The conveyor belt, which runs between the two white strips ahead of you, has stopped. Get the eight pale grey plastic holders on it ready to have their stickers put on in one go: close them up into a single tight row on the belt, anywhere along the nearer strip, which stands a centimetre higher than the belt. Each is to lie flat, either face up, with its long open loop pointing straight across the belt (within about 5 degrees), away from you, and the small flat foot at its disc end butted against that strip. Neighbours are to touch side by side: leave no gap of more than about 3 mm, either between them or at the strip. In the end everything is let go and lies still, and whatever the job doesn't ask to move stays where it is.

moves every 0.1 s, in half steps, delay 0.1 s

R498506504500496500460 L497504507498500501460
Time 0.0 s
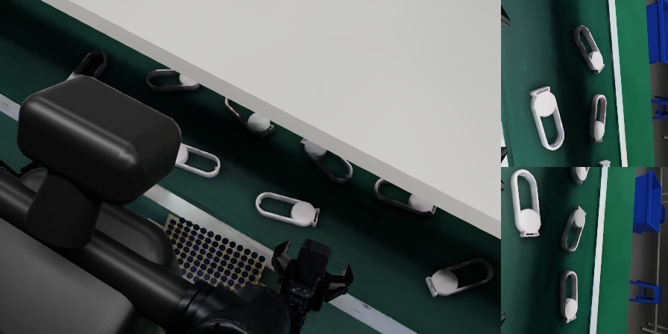C564 R534775340533555577592499461107e482718226 L433781393551561561577500436107e357717298

R495510508498492501460 L494508513498500501460
R491520527494472501460e595516493 L478516549496496505460e480526555
R484528546489452502460e636526503 L462526580489494509460e479542584
R482534563486432497460 L447526620490494514461
R479538576486422500472 L442526642488492515474
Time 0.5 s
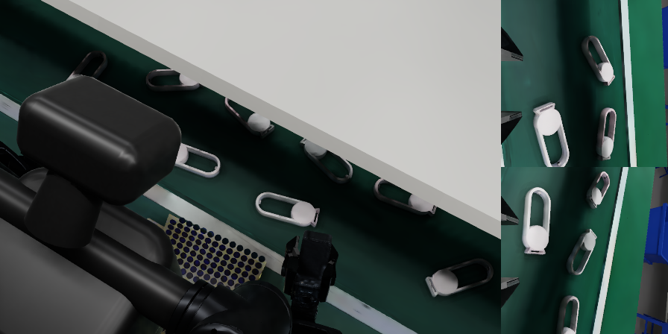C564 R529782348505562578600501493039e502722230 L425787406545570556579499438037e356723312

R482542582485418495488 L438528654488490515489
R486542584485418491500 L438528658487490513500
R484544585485418488500 L437532657484490512500
R488542587489418486500 L437530657484488512500
R488540587489418483500 L440530653484488512500
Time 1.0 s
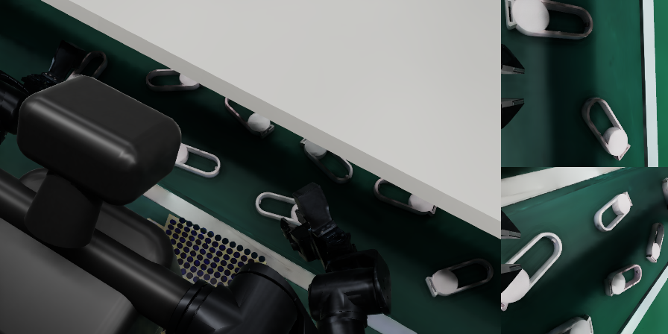C564 R520796365456573551577502564028e536728256 L408798442531583546584500445026e361732346

R489536589491420482500 L444530648484490512500
R488528583496432486500 L450524628486492511500
R489524573497444488500 L457518609488494507500
R495518545499466491500 L476512567493496504500
R497508530501484494500 L487504536
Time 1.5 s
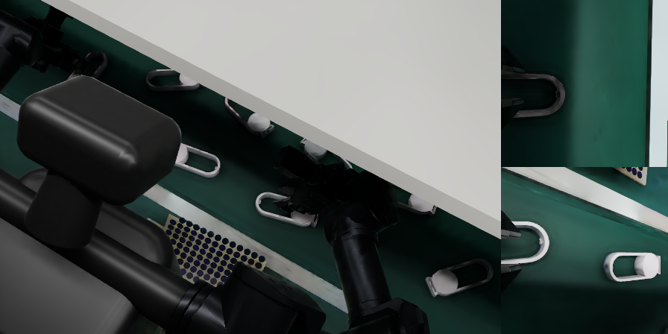C564 R516804381445581518531499595028e544729288 L396805470521590538587500451026e368727375

R504506510499494498500 L498504513
R499502503 L499502506
R500500500
hold
hold
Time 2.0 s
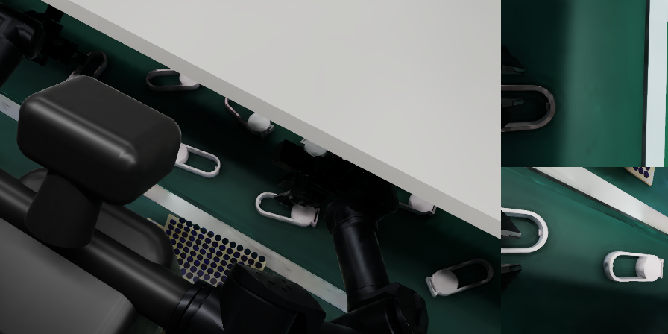C564 R517805382445582517529500596028e543729293 L396806471521590537587500451026e370726379

hold
R500508500 L500508500
R500518500 L501516497
R502528499 L501524494
R502532499 L502528496
R501526502 L502524496
R499518503 L503518498
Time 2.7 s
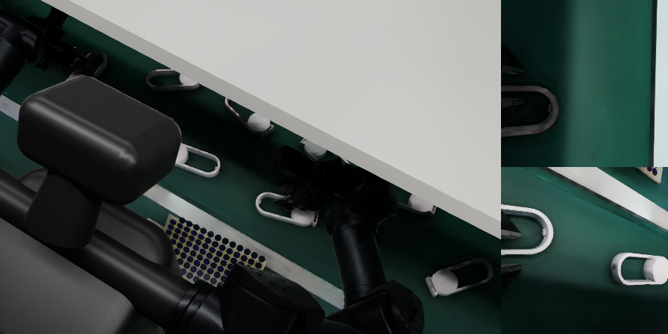C564 R517811381445582516528500596027e542729294 L396811471521590537587500451026e371727379

R501508502 L502510499
hold
hold
hold
R501500502500500500473 L502500499498500501474
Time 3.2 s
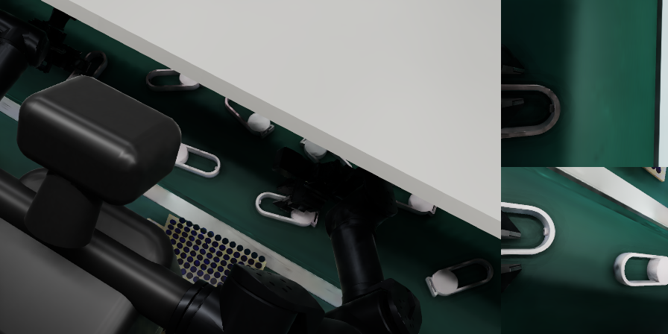C564 R517812382445582516528500596027e541730295 L396812471521590537587500451026e372727379

R501500502500500500473 L500500500498500501474
R501500502500500500484 L501500502500500500486
R498500501500500500495 L500500500500498500494
R498500501500500500495 L499500498500498500494
R500500500500500500495 L499500498500500500494
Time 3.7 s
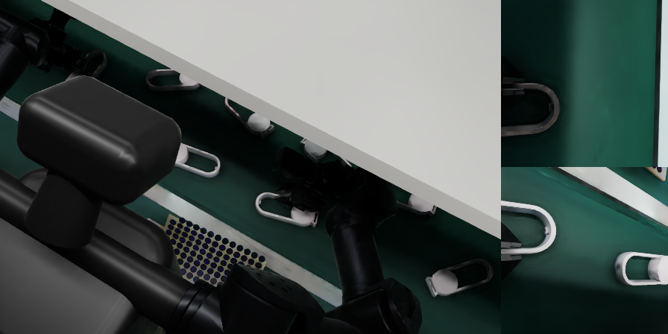C564 R517812382445582516528500596007e541730295 L396812471520591537587500451007e372727379

R500488500 L502488499
R500476500 L502476499
R499460498500512500495 L518458487
R501450497500522500495 L533448473504500500494
R497456495500536500495 L571452444505502497494
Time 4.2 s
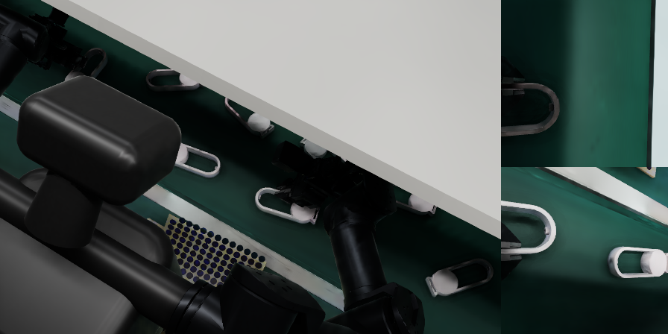C564 R517805382447582521536500593007e541730290 L400804468520590538587501451007e372729375

R496468493500552500495 L598464418505502497494
R490484487501560502495 L619482403506502494494
R489496486499562503495 L621494399504502495494
R486502485500562504495 L622500394
R484500489500562504495 L624498397
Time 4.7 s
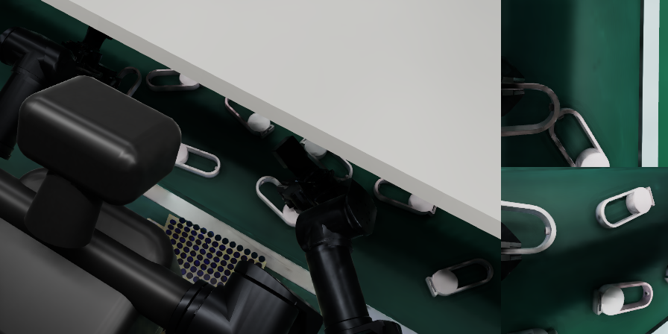C564 R518800382470582548583498556007e530736277 L431800443522588541587502451007e383740356

R484502486500564504495 L628498395
R485500491500564504495 L628498395e564520437
R484502489499566506495 L628500395e559512440
R486502492500566504495 L622500396
R483506492501564506495 L627504393498504497494
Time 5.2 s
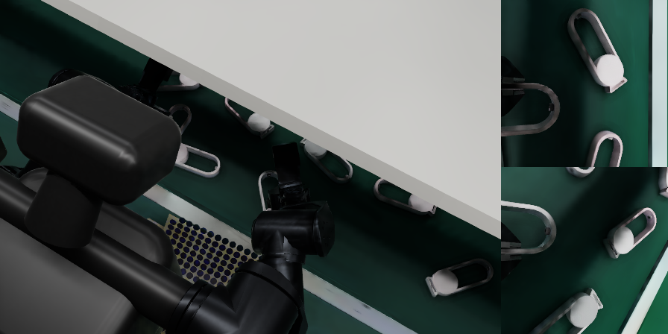C564 R518800381499582557600497505007e508743273 L459800419522588541587502451007e397745343

R485512488501566506495e391500506 L627508393
R485524488500564504495e447498498 L612526400
R495534489499558503495 L607538403497504502494
R502542487497544502495 L582540428493504504494e520498525
R497546488497528502495 L558540452493504504494
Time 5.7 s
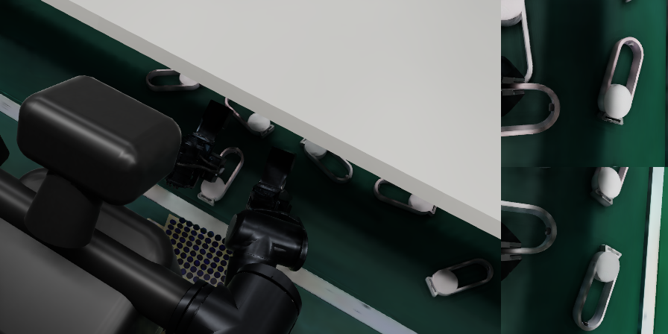C564 R516806379527582551589500454007e491744274 L487806395523590538586499449007e404745339

R499534494498514501495 L524532485
R495526496 L510522494497500502494
R499512498e526502496 L501510502e494498525
Re525502494 L500502504e490500522
R507500500 L497500507
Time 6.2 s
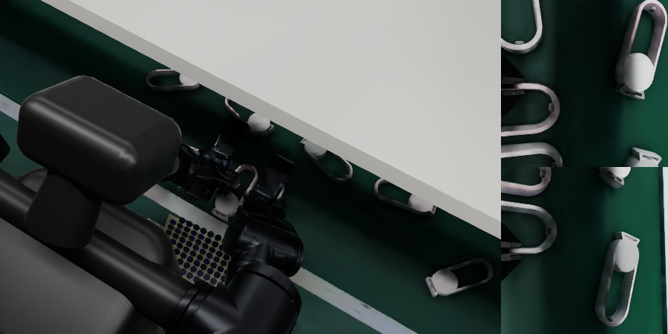C564 R516811378529582549586500448007e492744274 L490811393521591536586500449007e406745343

hold
hold
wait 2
R493504497 L502502496
R485508495 L505506490
R481508493e520500487 L505508485
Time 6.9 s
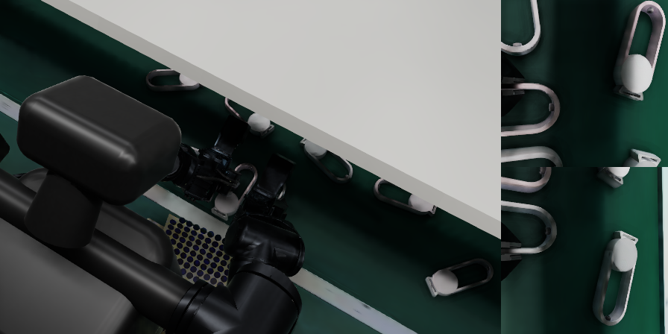C564 R515811379530582549586500448007e494744273 L491811393521591537586500449007e405745345

R480508491e529500487 L504506483e486498523
R494504494 L503504486e481498530
R492500498 L500504496
R493500500 L501502494
R494500499e517500497 L500502496
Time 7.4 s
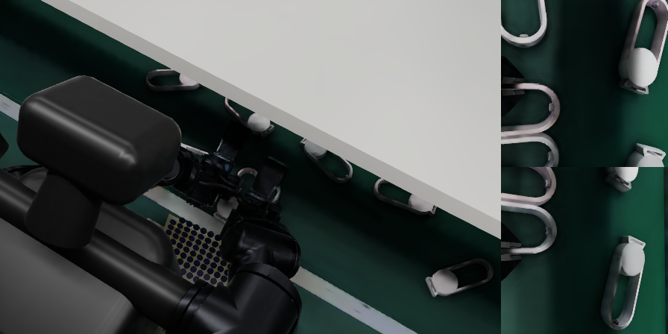C564 R513812377530582549585499448007e497744272 L491812390521591537586500450007e404745348

R494500499e517500497 L500502496
R494502501 L500502496
R496502500
R494502499
R496500500
R496500500
R496500500
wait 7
R497500499500498500521 L499500498500500500520
R497500499500498500521 L499500498500500500520
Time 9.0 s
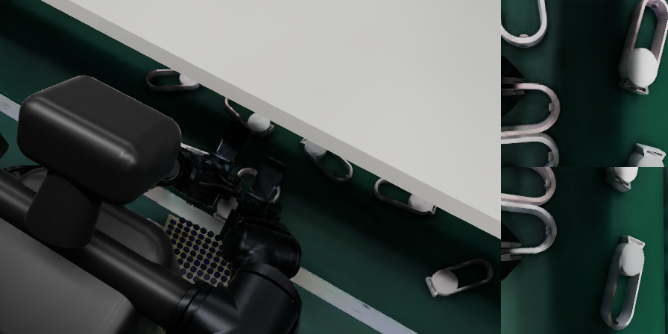C564 R512812377529582549586500448010e499744271 L491812390521591536586500449010e404745348

R500500500502498499516 L500500500500500500515
R509500499 L501496509
R508500497 L501498509
R506500499 L500498507
R504500500 L500498504
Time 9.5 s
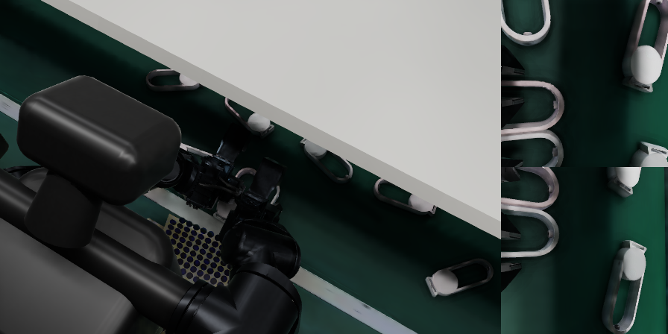C564 R511812377529582550586500449025e499744271 L491812389521591536586500449025e404745347

R503488501 L500488504
R503478501 L499478503
R504464502500502504500 L501462502500504500500
R505456504502502511500e535498495 L499454503500506500500e483496537
R518458514504518518500e527500509 L494458513499520498500e469490564
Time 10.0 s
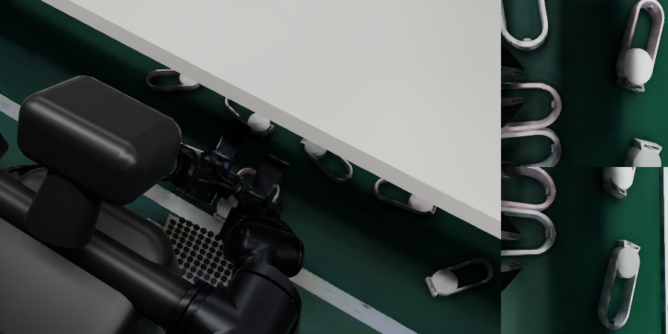C564 R510806377525583549586505448025e498744272 L491806389522591534585500448025e402744351

R539466521504530521500 L487468525503534501500
R543480532501550525500 L480480532501546502500
R547494534496566528500 L478490530499554503500
R542498537495574529500e499502567 L471494541502556503500
R549498538493576523500 L475494539502558503500e469444606
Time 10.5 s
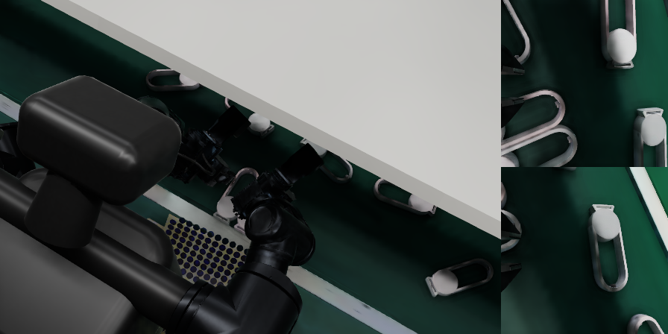C564 R523802384527591532541519411025e498744284 L486802395534592518551498414025e394735373

R550498539494574520500 L473496540505558504500
R545496543499574524500e542490571 L473496540505560504500
R544496544503574524500 L471498537503560505500
R550498542504574521500 L472498538503558505500
R544504541501574525500 L472504534505558504500
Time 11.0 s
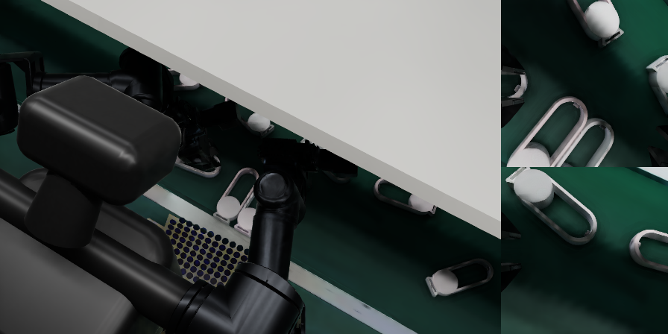C564 R533803391522596515474520406025e505741299 L480802402537593500504498400025e389721392

R545508543499574524500 L472510534505558504500
R543508539494564525500 L470516531503548505500
R539504537491552524500 L473516529503538505500
R531498528492532517500 L482514516502524503500
R523494521494514509500 L490510511502512503500
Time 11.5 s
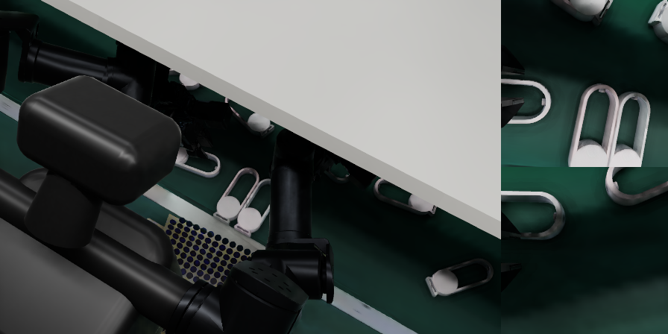C564 R541807397502600501427502432025e514733318 L475805408533594488465500406025e388710401

R509496511498504504500 L495506503
R508496505
R504498502
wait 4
R501508502 L501508502
R503518505 L500518504
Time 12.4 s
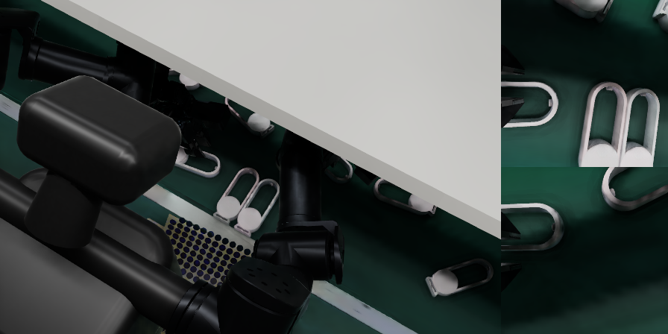C564 R543808399500600500426500433025e517728324 L474806409532594488463501407025e389710402

R502526503 L499526503
R503526505 L496532498
R502520503 L495528496
R501512502 L495522496
R499506503 L498512497
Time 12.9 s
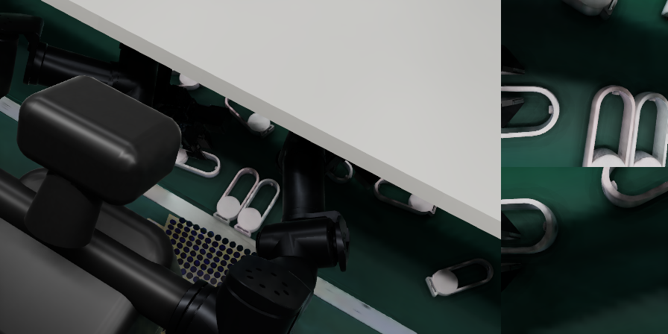C564 R543814399500600500425500433025e518726327 L474812410532594488463501407025e391711401

L498506497
L498502497
L498502497
L498502497
L498502497
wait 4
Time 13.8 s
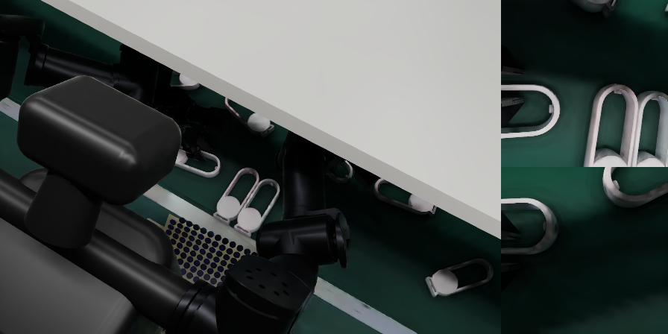C564 R543814399500600500426500433025e518725327 L474812409531594488463500407025e391712401

R500500500500500500475 L500500500500500500475
R500500500500500500475 L500500500500500500475
R500500500500500500485 L500500500500500500486
R500500500500500500495 L500500500500500500494
R500500500500500500495 L500500500500500500494
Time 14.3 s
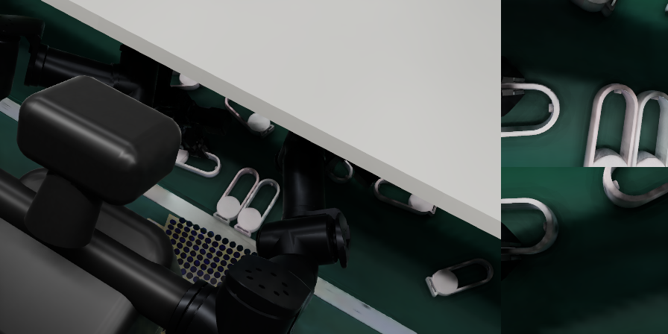C564 R543814399500600500426500433007e519726326 L474812409531594488463500407007e391712401

R500500500500500500495 L500500500500500500494
R500488500 L500488500
R500476500 L500476500
R497462492502488499495 L503458501501492497494
R494454483503476498495 L506446501501484497494
R490464469506454494495e569522417 L508452497500470500494
R484474458507438493495e582512409 L510462494500460500494
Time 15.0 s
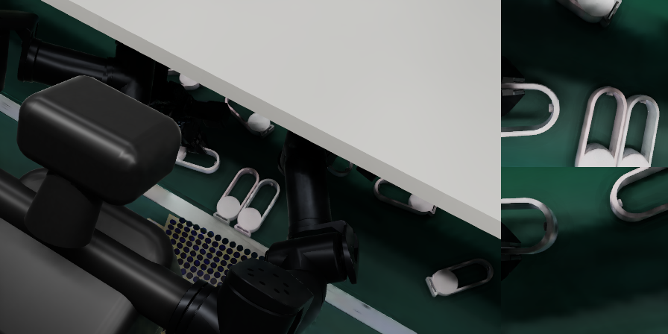C564 R540804398500600504439503421007e525729317 L474803409532594492475501403007e388712400

R488490446504426491495 L512480485499456498494
R483500447502424496495 L514492484498452497494
R482504445502424499495 L512500481498450497494e501566445
R484504448501426497495 L510502482499450498494e505570436
R484504448499426498495 L509502476496448498494
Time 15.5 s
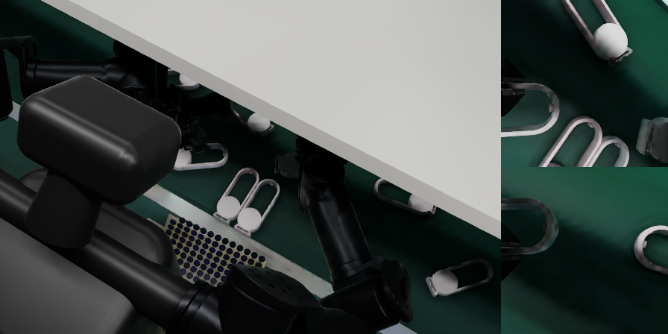C564 R534803386499600508505508400007e542727300 L476801406533594509519502402007e388722390

R482500452499424498495 L507502481496448498494
R487496456501424497495 L506504482494448499494
R485496457501424497495 L507506481494448499494
R487500461501430497495 L507510481496448498494e511538434
R490506464501434497495 L505514481496448498494e509532438
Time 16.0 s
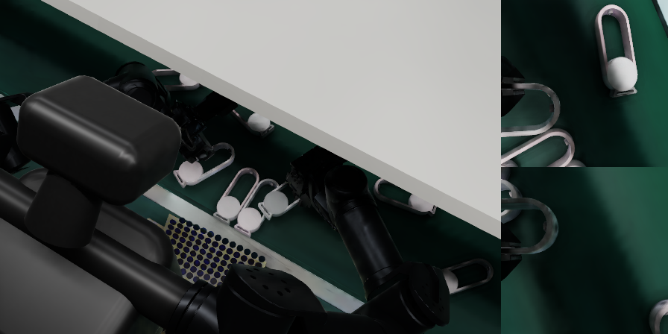C564 R527803375494600506569508428007e551721297 L478800403527594523562501422007e392737372

R495518473498450497495 L501526483497452499494
R498528482496468493495 L506536480496454498494
R499534494496484493495 L501542483497466499494
R497536499496496493495 L500542486497478499494
R502528499496500493495 L499532494498490501494e500500500
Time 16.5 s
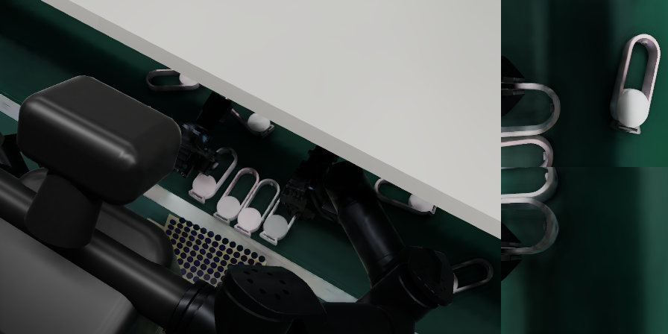C564 R526810370498600502586503448007e551719301 L479808401518594530585500448007e395742361

R499520498497500495495 L500522496e497496514
R500510500 L499510503
R500504500 L502502503
L502500503
L502500503
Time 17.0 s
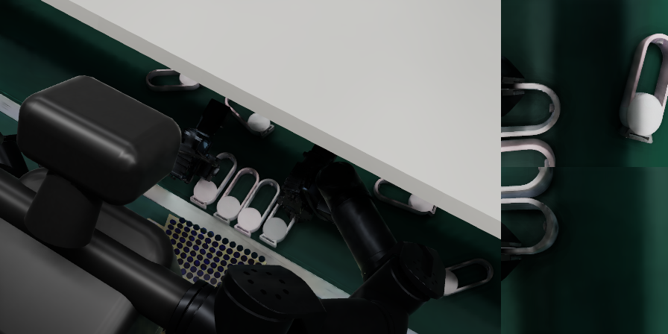C564 R526813370500600500586500449007e549720303 L479811400517594529586500448007e395742361

hold
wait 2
R496504498 L501504494
R489506497 L504506488
R485506495 L504506483
R483504496 L503506482
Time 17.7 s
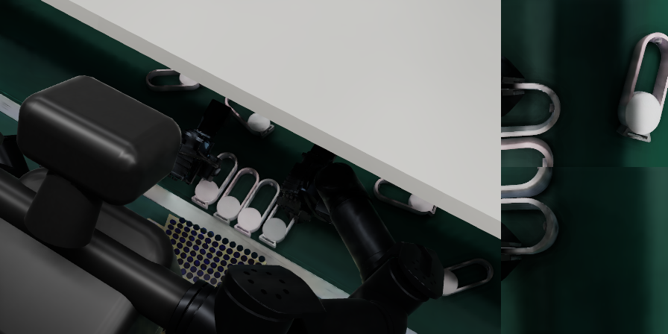C564 R525813370500600500586500448007e549720303 L479812399517594530586500449007e395742361

R488502496 L503504486e495498508
R489502497 L503502489e493496511
R493502497 L500502496
R494500499 L500502496
R494500499 L500502496
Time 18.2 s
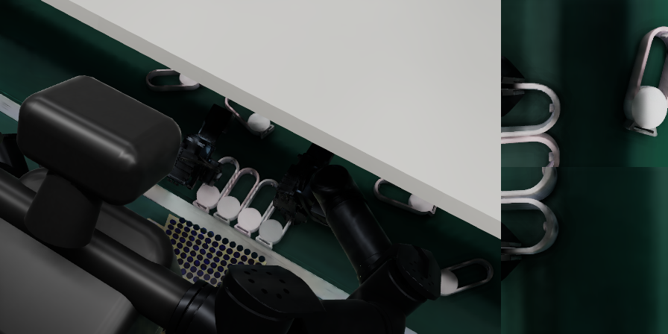C564 R524814370501600500586499448007e548721302 L480812397517594530586501449007e394742361

R494500499 L500502496
R494500499 L500502496
R494500499
R496500500
R496500500
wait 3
R497500499500498500521 L499500498500500500520
R497500499500498500521 L499500498500500500520
R500500500500500500516 L500500500500500500516
R510500501 L500498507
R510500501 L499498506
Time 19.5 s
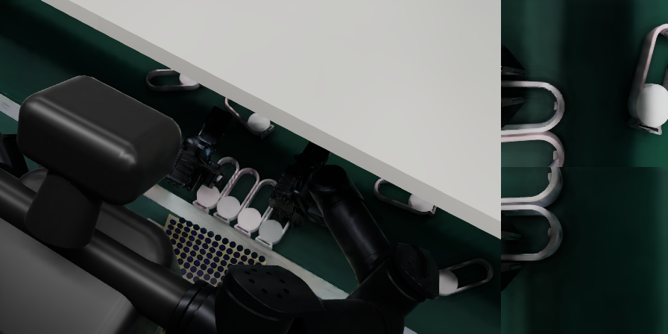C564 R522814370499600500586501449025e548721303 L480813396517594529586500448026e394742361

R509500499 L500498504
R507500500 L500498504
R504500502
R501488502 L501488502
R501476502 L501476502
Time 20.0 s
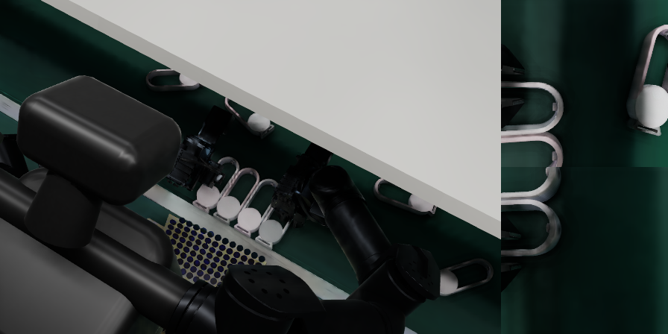C564 R523813369500600500586500449025e549721302 L480812396517594530586501449026e394742361

R504462502500496500500 L500462504496498493500
R509454504500492500500 L498454508494496490500
R527458509502478499500 L485462528491480485500
R544466510503466498500 L478472540486464481500
R565480514503454498500 L463488558485444483500
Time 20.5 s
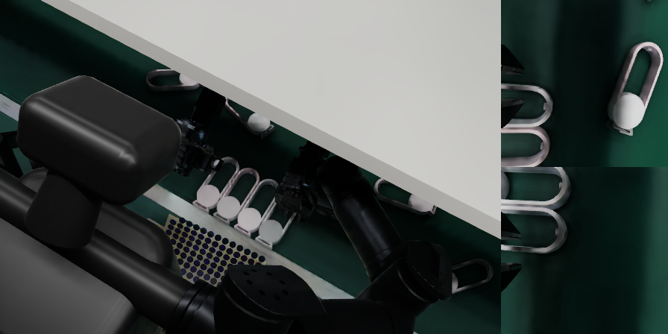C564 R527804370500600500593500463025e553716304 L478802402524594525591487461026e391742360

R578492515503444498500 L460498567487432487500e489506471
R583494517504442495500 L460504567489426493500e506508472
R577490518503440498500 L458506566489424497500
R573492516503440498500 L465504564488424496500
R578492515503438498500 L462504568491422496500
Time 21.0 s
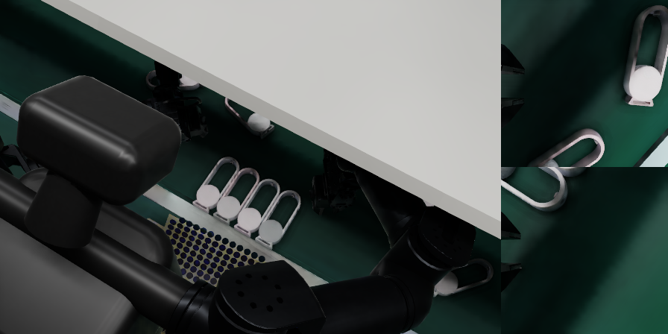C564 R546804373498600504599501516025e558705311 L468801420512595529594480528026e394743355

R577492511502438499500 L462504571491422494500e542500507
R580494507502440496500 L466500570490422492500e543496523
R581496506503440498500e518468491 L464500574494424494500
R580500504502440499500 L470502573495424492500
R581506502500442500500 L468508569489424493500
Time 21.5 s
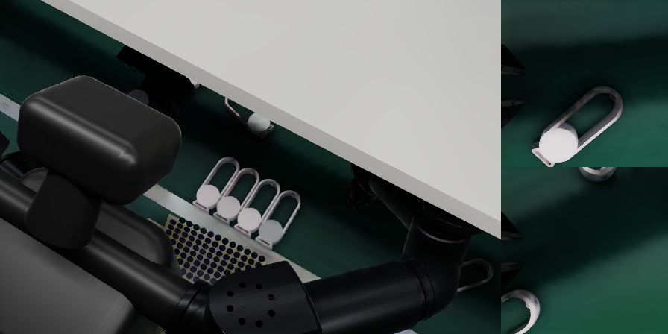C564 R564804377495600506573500568025e562695312 L457803439497597526550479584026e407742358

R581510502500442500500 L469512571484422493500e564464580
R572512502499452498500 L476510564479432497500e557450599
R500500500500500500500 L500500500500500500500
R500500500500500500500 L500500500500500500500
R472498520505476508500 L488520489491486501500
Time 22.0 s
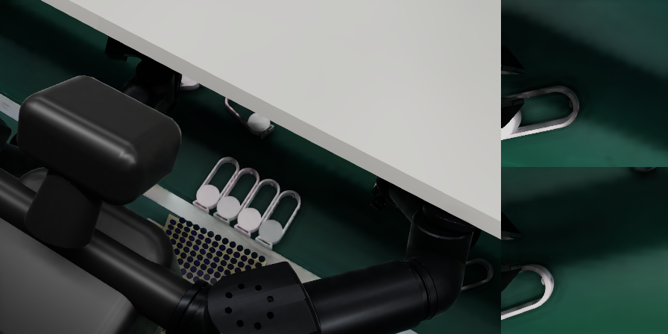C564 R568804379491599507560500580025e563694312 L452806447491599513514488598026e416737368

R504502507501492502500 L496500509497492499500
R505502497 L504498502
hold
hold
hold
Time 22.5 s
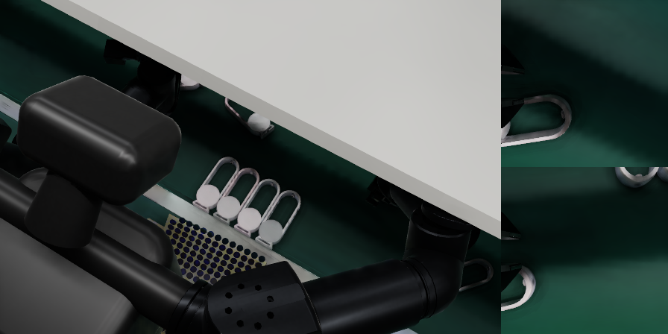C564 R568804379491599507558500581025e562696311 L451806448491599513512488599026e417737368

Re498524482
Re495548465
R491506496e488560458
R493506493e481566458
R496508486e481562462
R499514472494506501500
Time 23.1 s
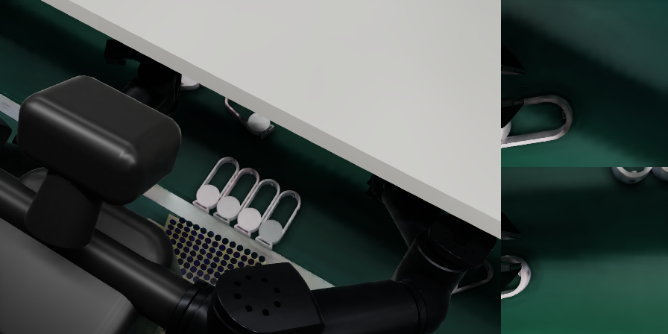C564 R568803383491599510556497582025e560704306 L452806448491599513512488599026e417737368

R503514470493506500500
R510504482
R511500491
R511496498
R509494504
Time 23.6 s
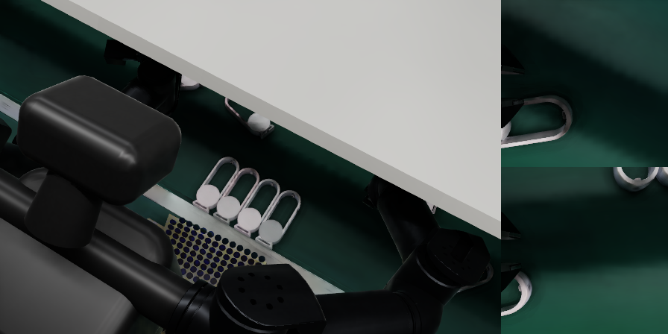C564 R567805379491599506558500581025e559708304 L452806448491599513512489599026e417737368

R507496503
R503498501
hold
hold
hold
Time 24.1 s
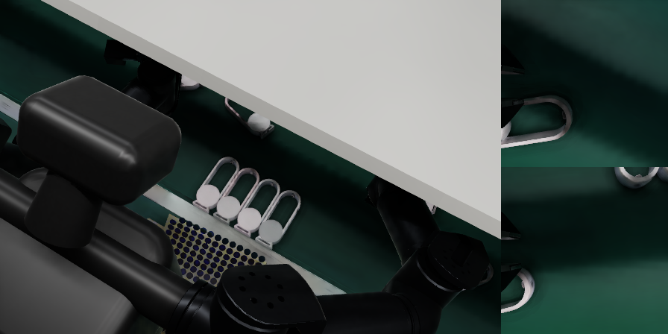C564 R568805379491599507559500581025e559708303 L452806448491599513512489599026e418737369

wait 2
R506500501503498501500 L499500503500498500500
R510500501504494502500 L500500504499496498500
R531502497511488503500 L500500514496488493500
R547504497519482505500 L499498524494482490500e495482538
R560504491520480506500 L496496528489480490500e495474553
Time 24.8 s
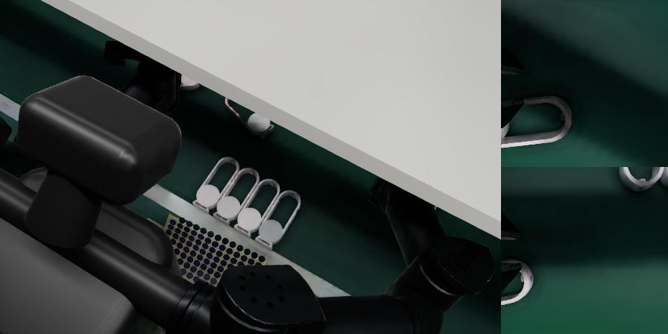C564 R573805380486598516548493587025e560708301 L452807449496600506502494600026e419735372

R559504489520480506500 L492494533489484493500
R543504494514490503500 L496494524489488493500
R526504493506496501500 L496494517492492495500
R506502501 L498496508
R500500504 L499496506e491494512
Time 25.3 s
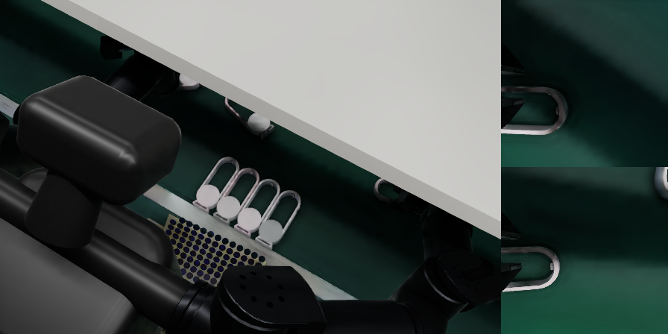C564 R581805378482596523541487590025e561707300 L451807453500600500495500600026e419731379

R499500506 L498498504e490496511
L494496509
L499496506
hold
hold
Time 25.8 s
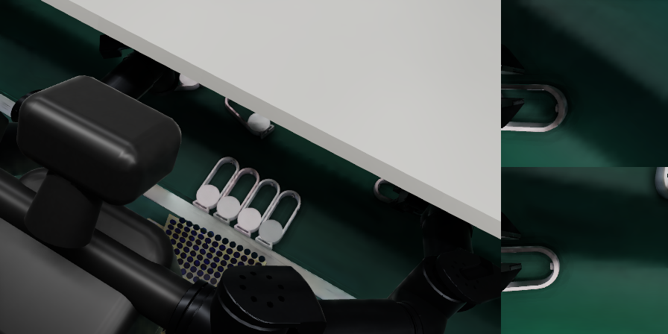C564 R580805379482596523541486590025e560708300 L451806453500600500495500600026e418730380

hold
hold
hold
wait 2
R500508500 L500510500
R500518500 L498518501
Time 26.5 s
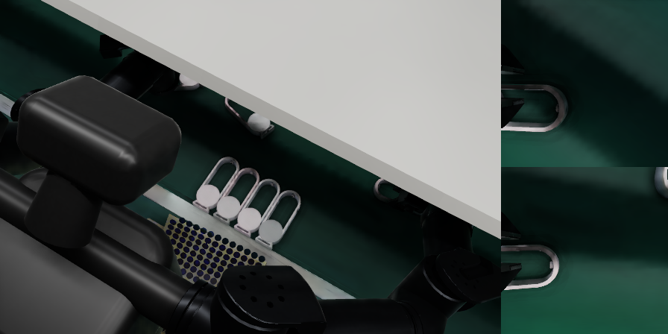C564 R581806379482595523541486590025e560708301 L451807454500600500494500600026e418730381

R500528500 L499526498
R498534497 L502528499
R497530495 L503524498e498488515
R497524495 L503516498e494490518
R500514496 L495504503
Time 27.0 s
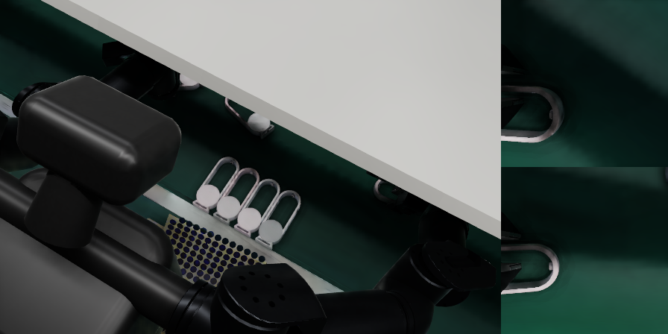C564 R581811380482595524541485590025e557711305 L451813453501600499494501600026e419728383

R498508497
R498504497
R498504497
R500504496
R498502497
hold
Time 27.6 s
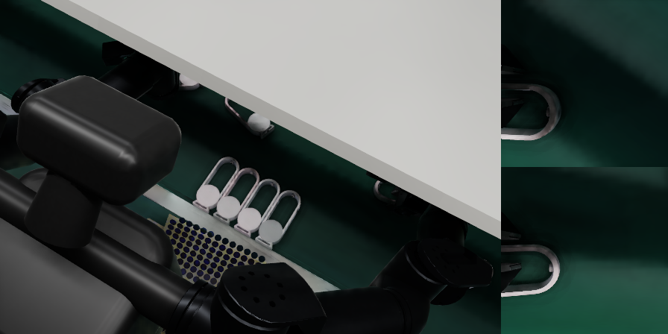C564 R581812380482595523541486590025e556711306 L451813454500600500495500600026e419728384

hold
R502502496
hold
hold
hold
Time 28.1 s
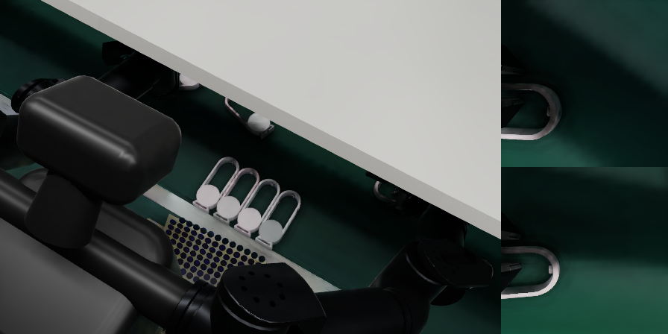C564 R581812379482596523541486590025e556711306 L451813454500600500495500600026e419728384

hold
R500500500500500500475 L500500500500500500474
R500500500500500500475 L500500500500500500474
R500500500500500500485 L500500500500500500486
R500500500500500500495 L500500500500500500495
R500500500500500500495 L500500500500500500494
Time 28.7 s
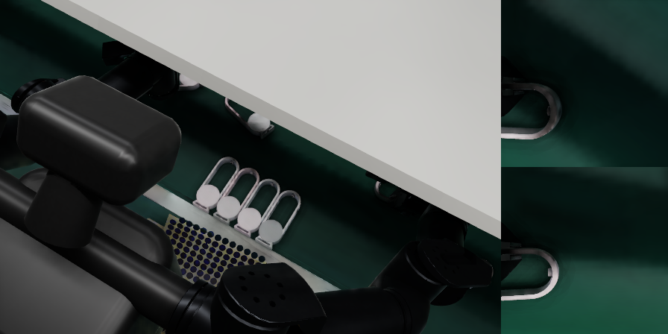C564 R581812379482596523541486590006e556711305 L451813454500600500495500600007e418728383

R500500500500500500495 L500500500500500500494
R500488500 L500490500
R498476501 L500478500
R492456498499506506495 L500462493504514500494
R484440501499510510495 L504452483507526500494
R468440498501524513495 L508462464512546500494e412528479
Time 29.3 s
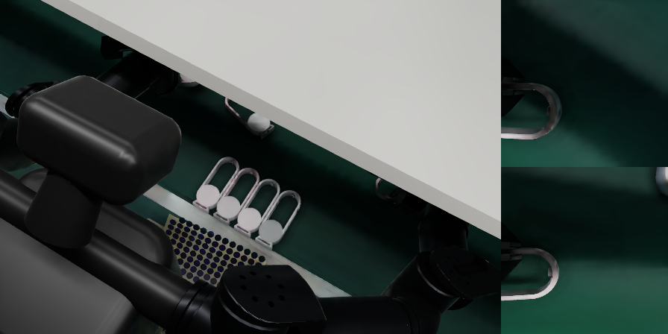C564 R579805378479595522545489589006e560708299 L452805452500600501503499600007e411731381

R454446493500536519495 L514472451515562498494e396522480
R442466486501544521495 L511490439512574500494
R442480486502550518495 L517502433508578497494
R436492483500552514495 L514506435504578500494
R437496485499554510495 L514504435501576502494
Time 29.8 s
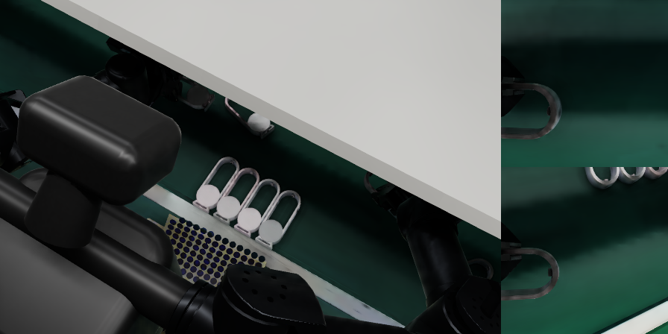C564 R566797376477592533580498560006e563707286 L457802438507599508563489577007e391733378

R434498485499554506495 L516502438501576502494
R436498483499554506495 L517502440501576502494
R432498486500554507495 L516500443500576500494
R433500487500554507495 L518496446502578499494
R431502487500554507495 L518500449503576501494
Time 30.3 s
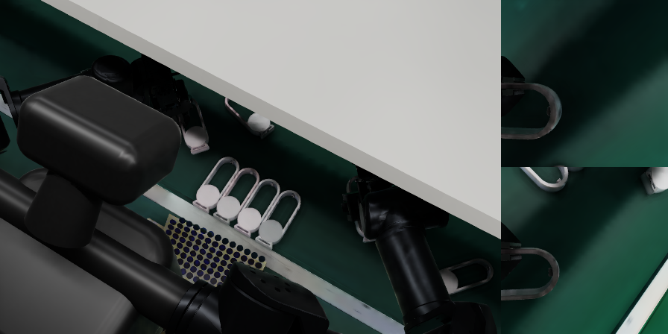C564 R550797372496591540600502507006e554718278 L463802419511599501599489509007e385728383

R432502486501556509495 L518506446501576502494
R431508484501556509495 L518520449500572504494
R433516483500558507495 L516528454503568508494
R437532485494550509495 L515532467505550511494
R444546485489542509495 L512534481507532512494
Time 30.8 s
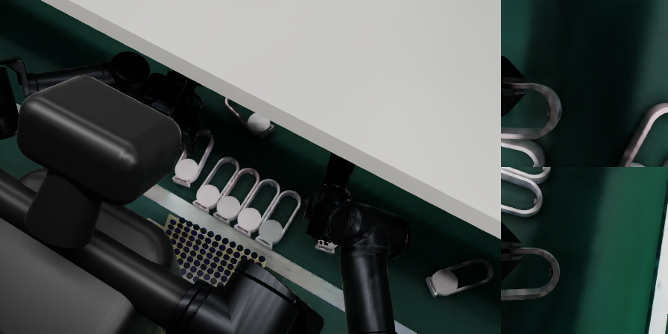C564 R536801369512592536591504459006e537733275 L467809407504600498588496453007e391725389

R467552492484528505495 L506528491506516510494
R478554495482516504495 L502520496504506507494
R492540503485506502495 L501508502
R495526508489502502495
R501510506
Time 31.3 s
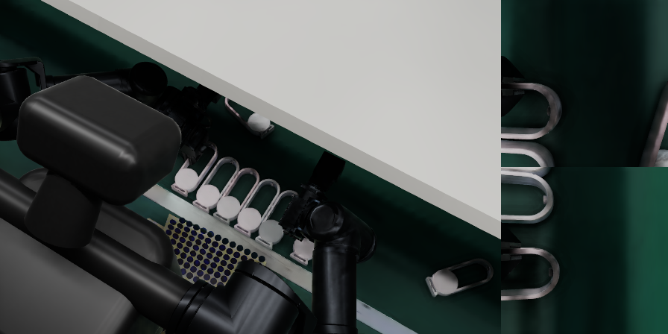C564 R532811367514596522586500449006e528739279 L467812406500600500586500449007e396726389

R499500506
hold
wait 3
R499502498 L503504493
R496504493 L505506485
R494506490 L506506480
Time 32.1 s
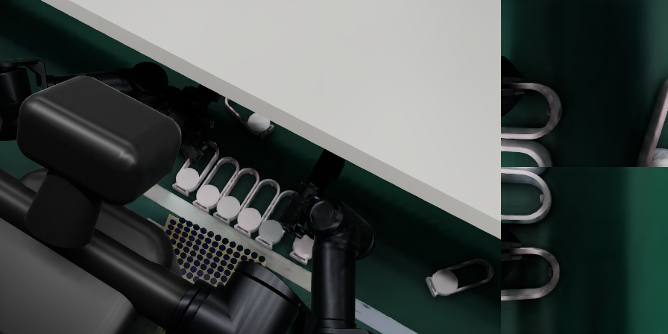C564 R532811367514597522586500449007e527739281 L468812405500600501586501449007e397726389

R495506489 L505506478
R495504489 L506504482
R495504489 L503502486
R497502492 L503502486
R500502496 L504502488
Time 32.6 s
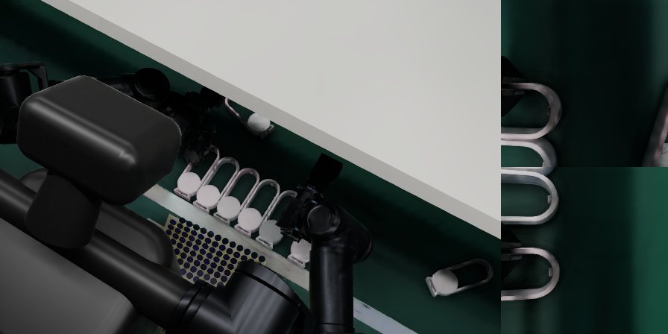C564 R531812366514597522586500449007e527739279 L468813404499600502586502450007e397727388

L504502488
L504502488
L503502489
L503502489
L503502489
L504502491
L501500494
hold
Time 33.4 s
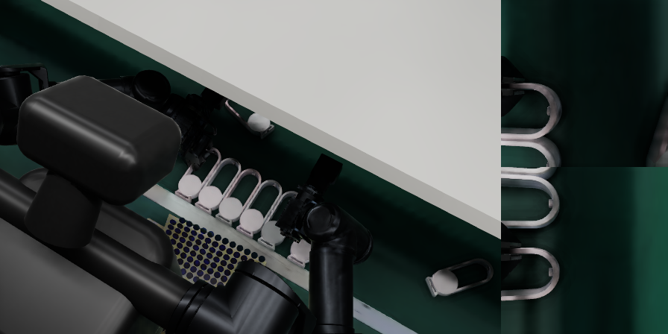C564 R531812366514596522586500449007e527739279 L469813402500600501586501449007e397727388

hold
R501502497500498500514 L498500501498500501520
R501502497500498500514 L498500501498500501520
R500500500500500500511 L499500503501500502515
R499498506 L499500506
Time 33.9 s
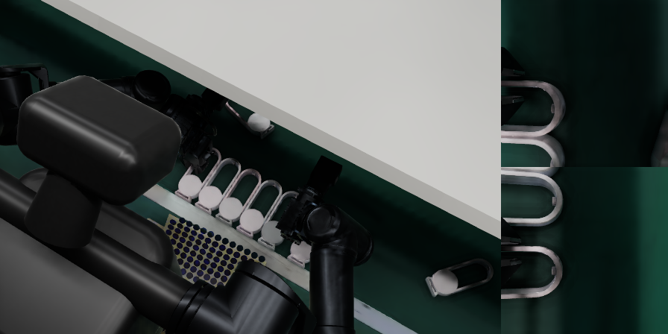C564 R531812365514597522586499449018e527739279 L469813402500600500586500449025e397727388

R500498504 L499500506
R500498504 L500500504
hold
R501488502 L500488500
R501476502 L500478500
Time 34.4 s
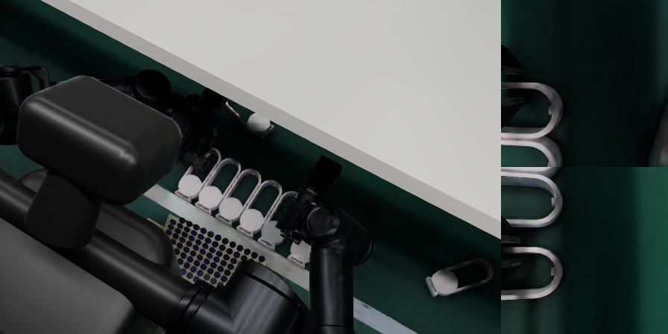C564 R531811365513597522586500449018e527739278 L469812402499600500586501449025e396727388

R509462499 L504464502500496496500
R516454495502502499500 L504456507499492494500
R556460480502514499500 L513462520499478494500
R589470466502522499500 L522470531499464491500
R630486448501530494500 L533484541499452491500
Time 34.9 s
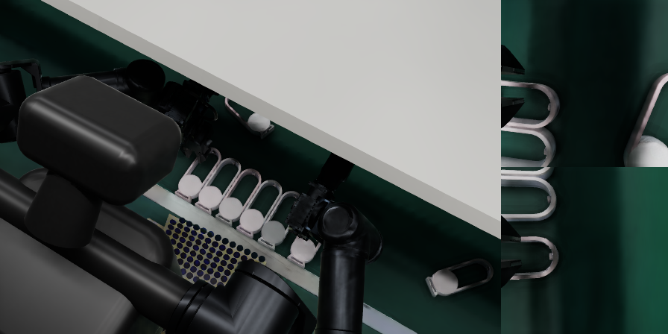C564 R540802362515596522582501442018e530737275 L472803407504600500593496463025e395727387

R647496442503534493500 L538496547500442493500
R656502434502536496500 L541502550502438496500
R658502432501536497500 L538504550503438498500
R661502433500536496500 L541504550502438499500e549508488
R659502434501536494500 L541506550503438501500e561502493
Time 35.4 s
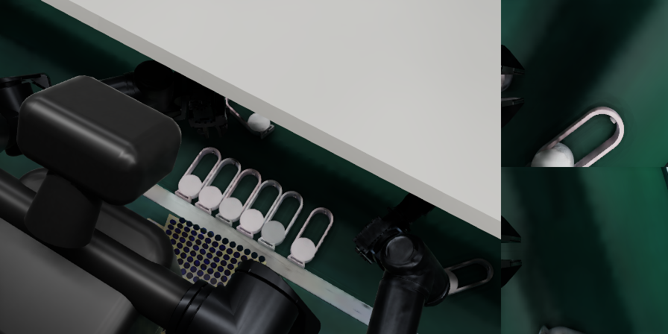C564 R578802347524595519560501420018e540730267 L482803421506600506598493519025e404730384

R659504437501538494500 L543506554502440503500
R657508438501538494500 L543508551500440504500
R635510449501532494500 L536508546500448507500
R616508459500526496500 L532508537496456509500
R569506478501516497500 L520506525497472507500
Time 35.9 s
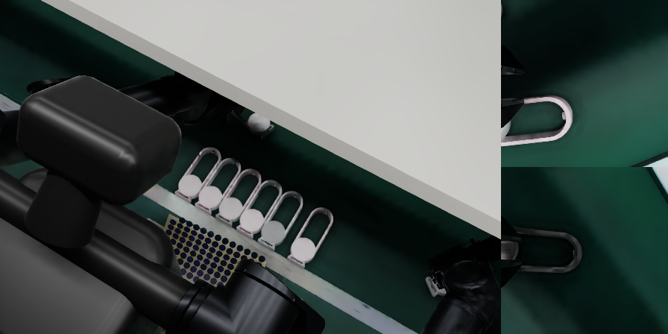C564 R614806333532594511534500406018e548725269 L491806432496600507577499564025e422727382

R535502492502508499500 L511500514498488504500e540466515
R511502498 L501502509498496504500e516480514
R506498499 L497498511
R503498501
hold
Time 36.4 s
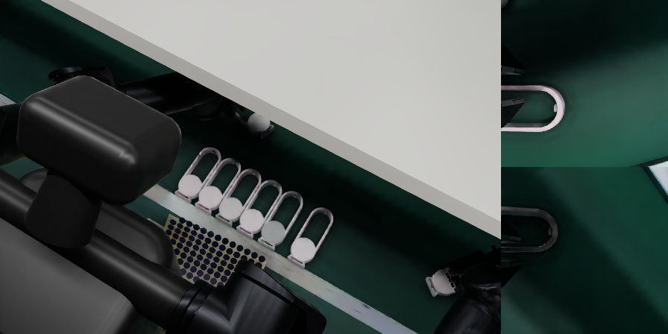C564 R618806332533594511531500405018e550723272 L492806434493600506574501568025e431722383

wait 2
R503508501500500500507 L501508502
R504518502500500500507 L501518502
R500526504500500500505 L500526500
R497530507 L500530500
R496524505 L497522499
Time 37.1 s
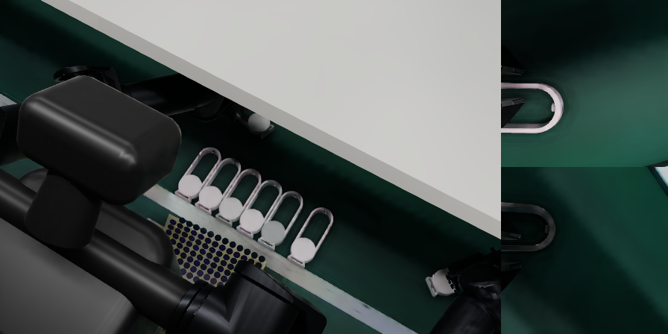C564 R619810332533594511531500405025e551723274 L493811434494600505573501568025e434720383

R497518502 L494512506
R499508503 L499508503
R498504501 L497500507
L498498504
hold
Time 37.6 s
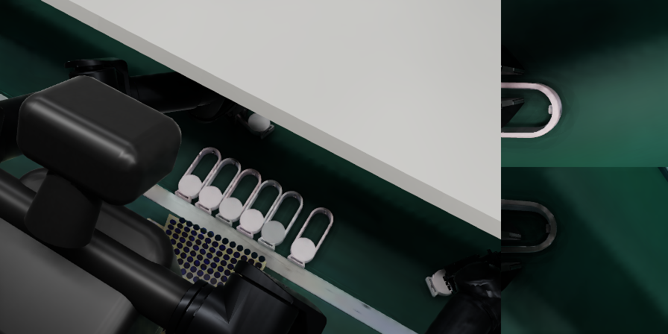C564 R619813332533594511531500405025e550723275 L493813435493600506574501568025e437718384

hold
hold
hold
R498500501500500500475 L499502498500500500475
R498500501500500500475 L499502498500500500475
R500500500500502500486 L499502498500500500486
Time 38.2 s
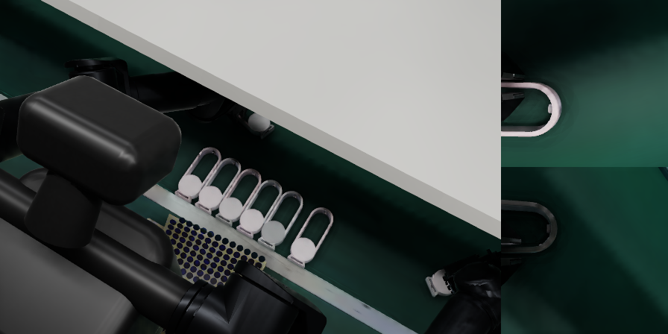C564 R618813332533594511531500405006e550723275 L493813435493600506574501568007e437718384

R500500500500502500495 L500500500500500500494
R500500500500500500495 L500500500500500500494
R500500500500500500495 L500500500500500500494
R498488501 L499488498
R498476501 L499476498
R484460505500494500495 L490462495502514499494
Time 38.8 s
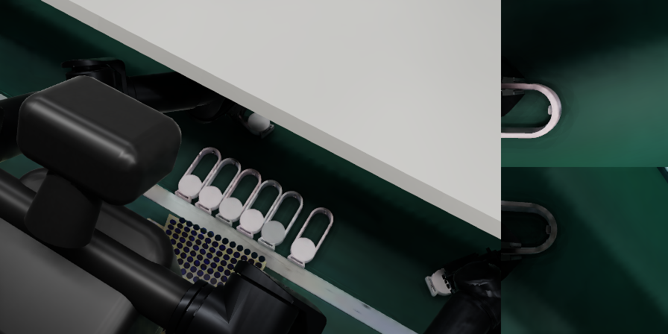C564 R618811333533594511530500405006e550724274 L492811435493600506574501568007e431719386

R472448508499488498495 L481450488501524497494
R442456517499478498495 L456458475501544497494
R416468524499472498495 L441468461502562499494
R396488527498466501495 L425486455501572502494e377486536
R390500531498464501495 L422496454500576500494e391474533
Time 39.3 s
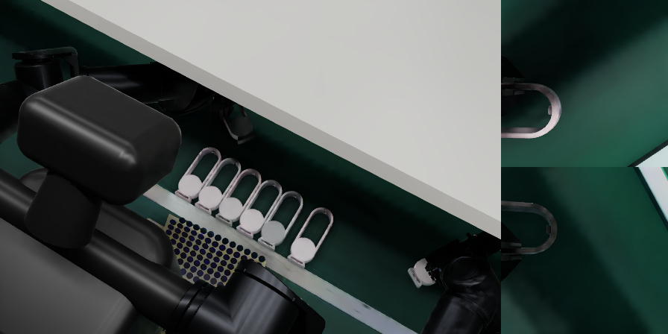C564 R602800339531594517549500413006e547725266 L481802426497600508596501529007e406721393

R386504533498464501495 L420498458501576502494
R385504534500462500495 L423496459503574501494
R386508533500462500495 L427500458502572499494
R385512534498464501495 L430504463500568500494
R389524534498466501495 L449516475501548502494
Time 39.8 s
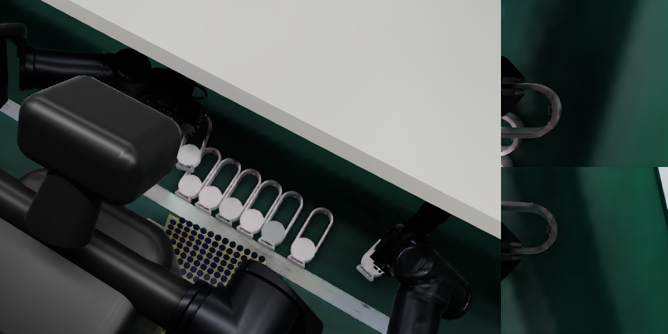C564 R573802348524594526574500433006e542727262 L461803414503600508593500462007e387715398

R396532534500466500495 L467526485501532502494
R421536525500474500495 L485532491500516500494
R446534519500484500495 L494534501
R475528509500492500495 L499528503
R490522504 L501522497
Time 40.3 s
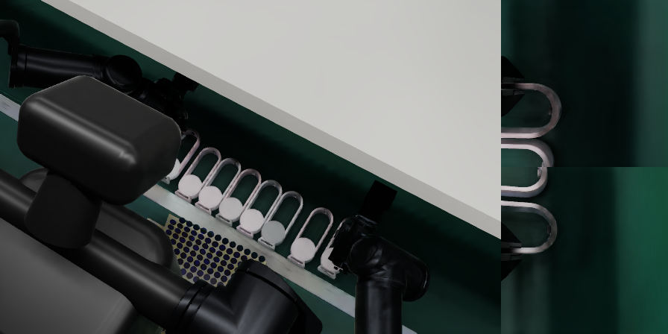C564 R556810354518594530586500449007e539730264 L457810412504600508586501450007e384713398

R503510501 L501510502
hold
hold
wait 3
R488502503 L502502496
R477506505 L504506491
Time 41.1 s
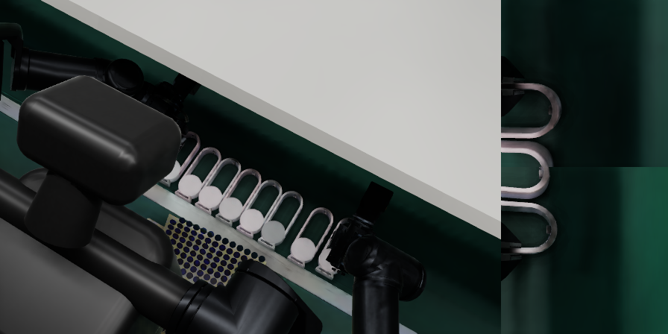C564 R555812354518594530586500449007e538731265 L457812412504600508587501450007e385714398

R471506506 L503506486
R474504504 L502504485
R477502505 L503502489
R479502504 L503502489
R480502503 L504502491
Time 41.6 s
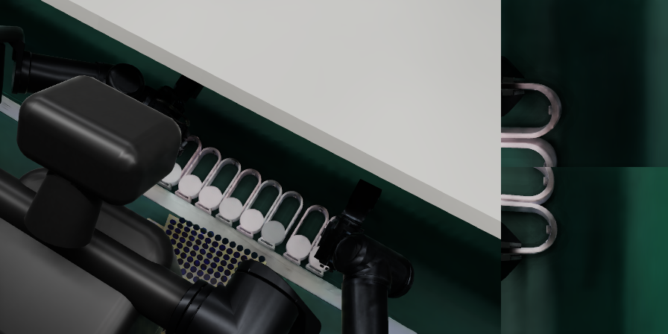C564 R550812356518594530586500449007e536732266 L457813410504600508587501450007e385715397

R485502502 L502502492
R491500501 L501500494
R496500498 L501500494
L501500494
L501500494
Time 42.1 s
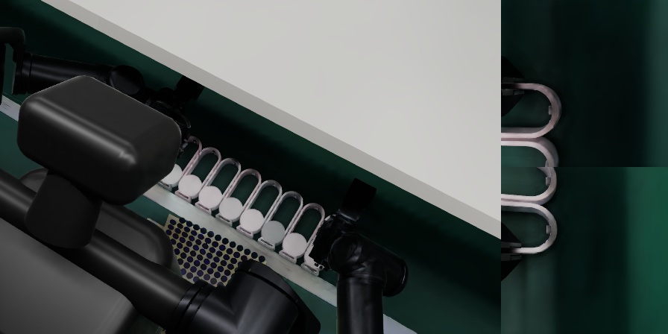C564 R549812356519594530586499449007e535733266 L458813410503600509587501450007e385715397

L501500494
L501500494
L500500496
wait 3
R497500499498498501521 L501500497500502500520
R497500499498498501521 L502500499500502500520
R501500502500500500516 L500500500500502500515
R508498505 L498500508
R507498503 L496500509
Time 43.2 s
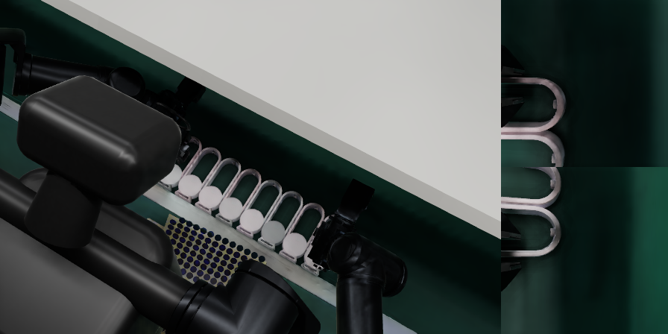C564 R547813356517594530586500449025e535733266 L458813408504600507586500449025e385715397

R504500502 L498500508
L499500506
R500486500 L499486503
R500472500 L499472503
R504452500 L499450503
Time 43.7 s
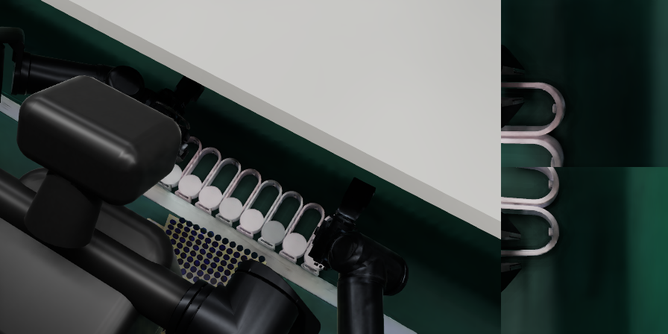C564 R548810356517594530586500449025e536732266 L457811409503600508586501449025e383714397

R506440494 L496436505
R516440488 L476436515
R523446481 L456442525
R534460472 L434456534
R538472467 L427466538
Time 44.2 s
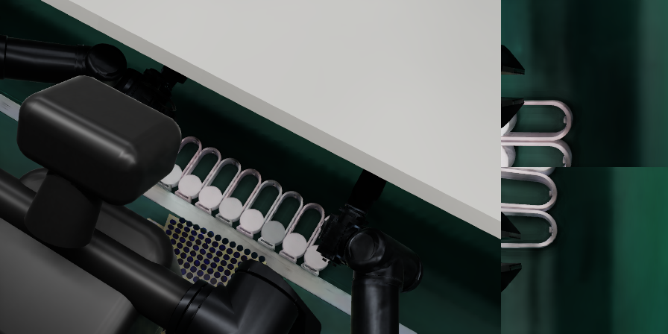C564 R552796353517594530586500449025e539730262 L449797413504600508586501449025e374707399

R534480467 L431476533
R527484471 L442478529e458478489
R517490482 L466484517e473490491
R510494489 L483492506
R501496494 L496498498
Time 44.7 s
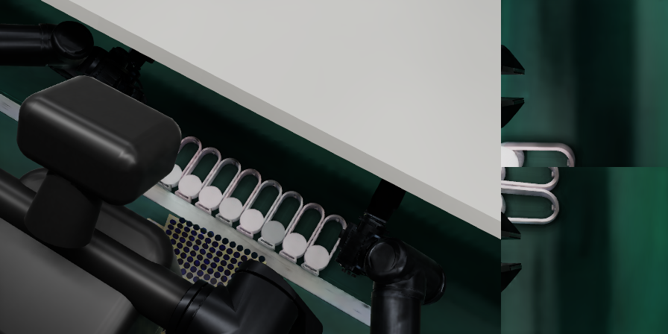C564 R558792348518594530586500449025e542726258 L436792419504600508586501449025e365701398

hold
hold
hold
hold
hold
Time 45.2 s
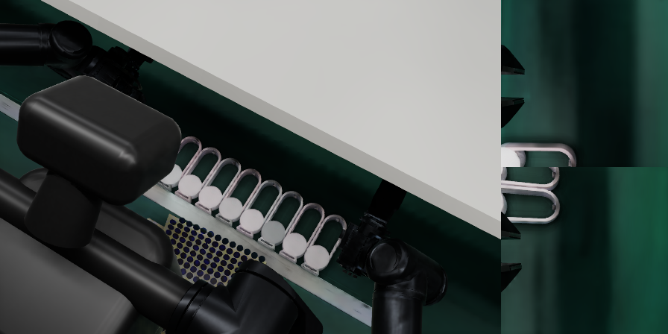C564 R558792348518594530586500449025e542725257 L436792419504600508586501449025e364701398

hold
hold
hold
hold
hold
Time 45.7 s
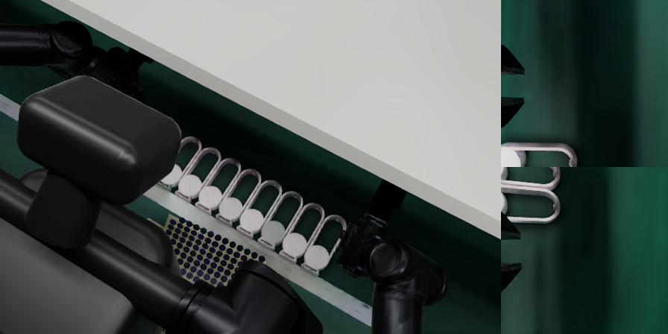C564 R558792348518594530586500449025e542725257 L436792419504600508586501449025e364701397

hold
hold
hold
hold
hold
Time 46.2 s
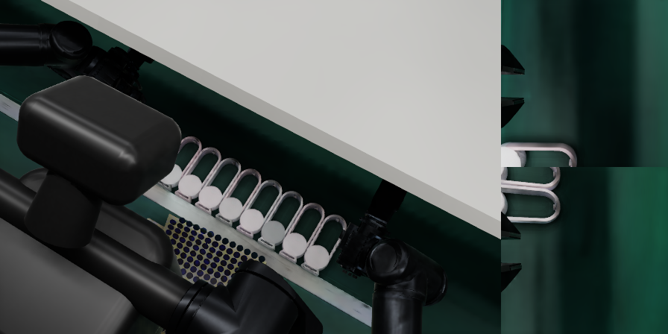C564 R558792348518594530586500449025e542725257 L436792419504600508586501449025e364701397

done
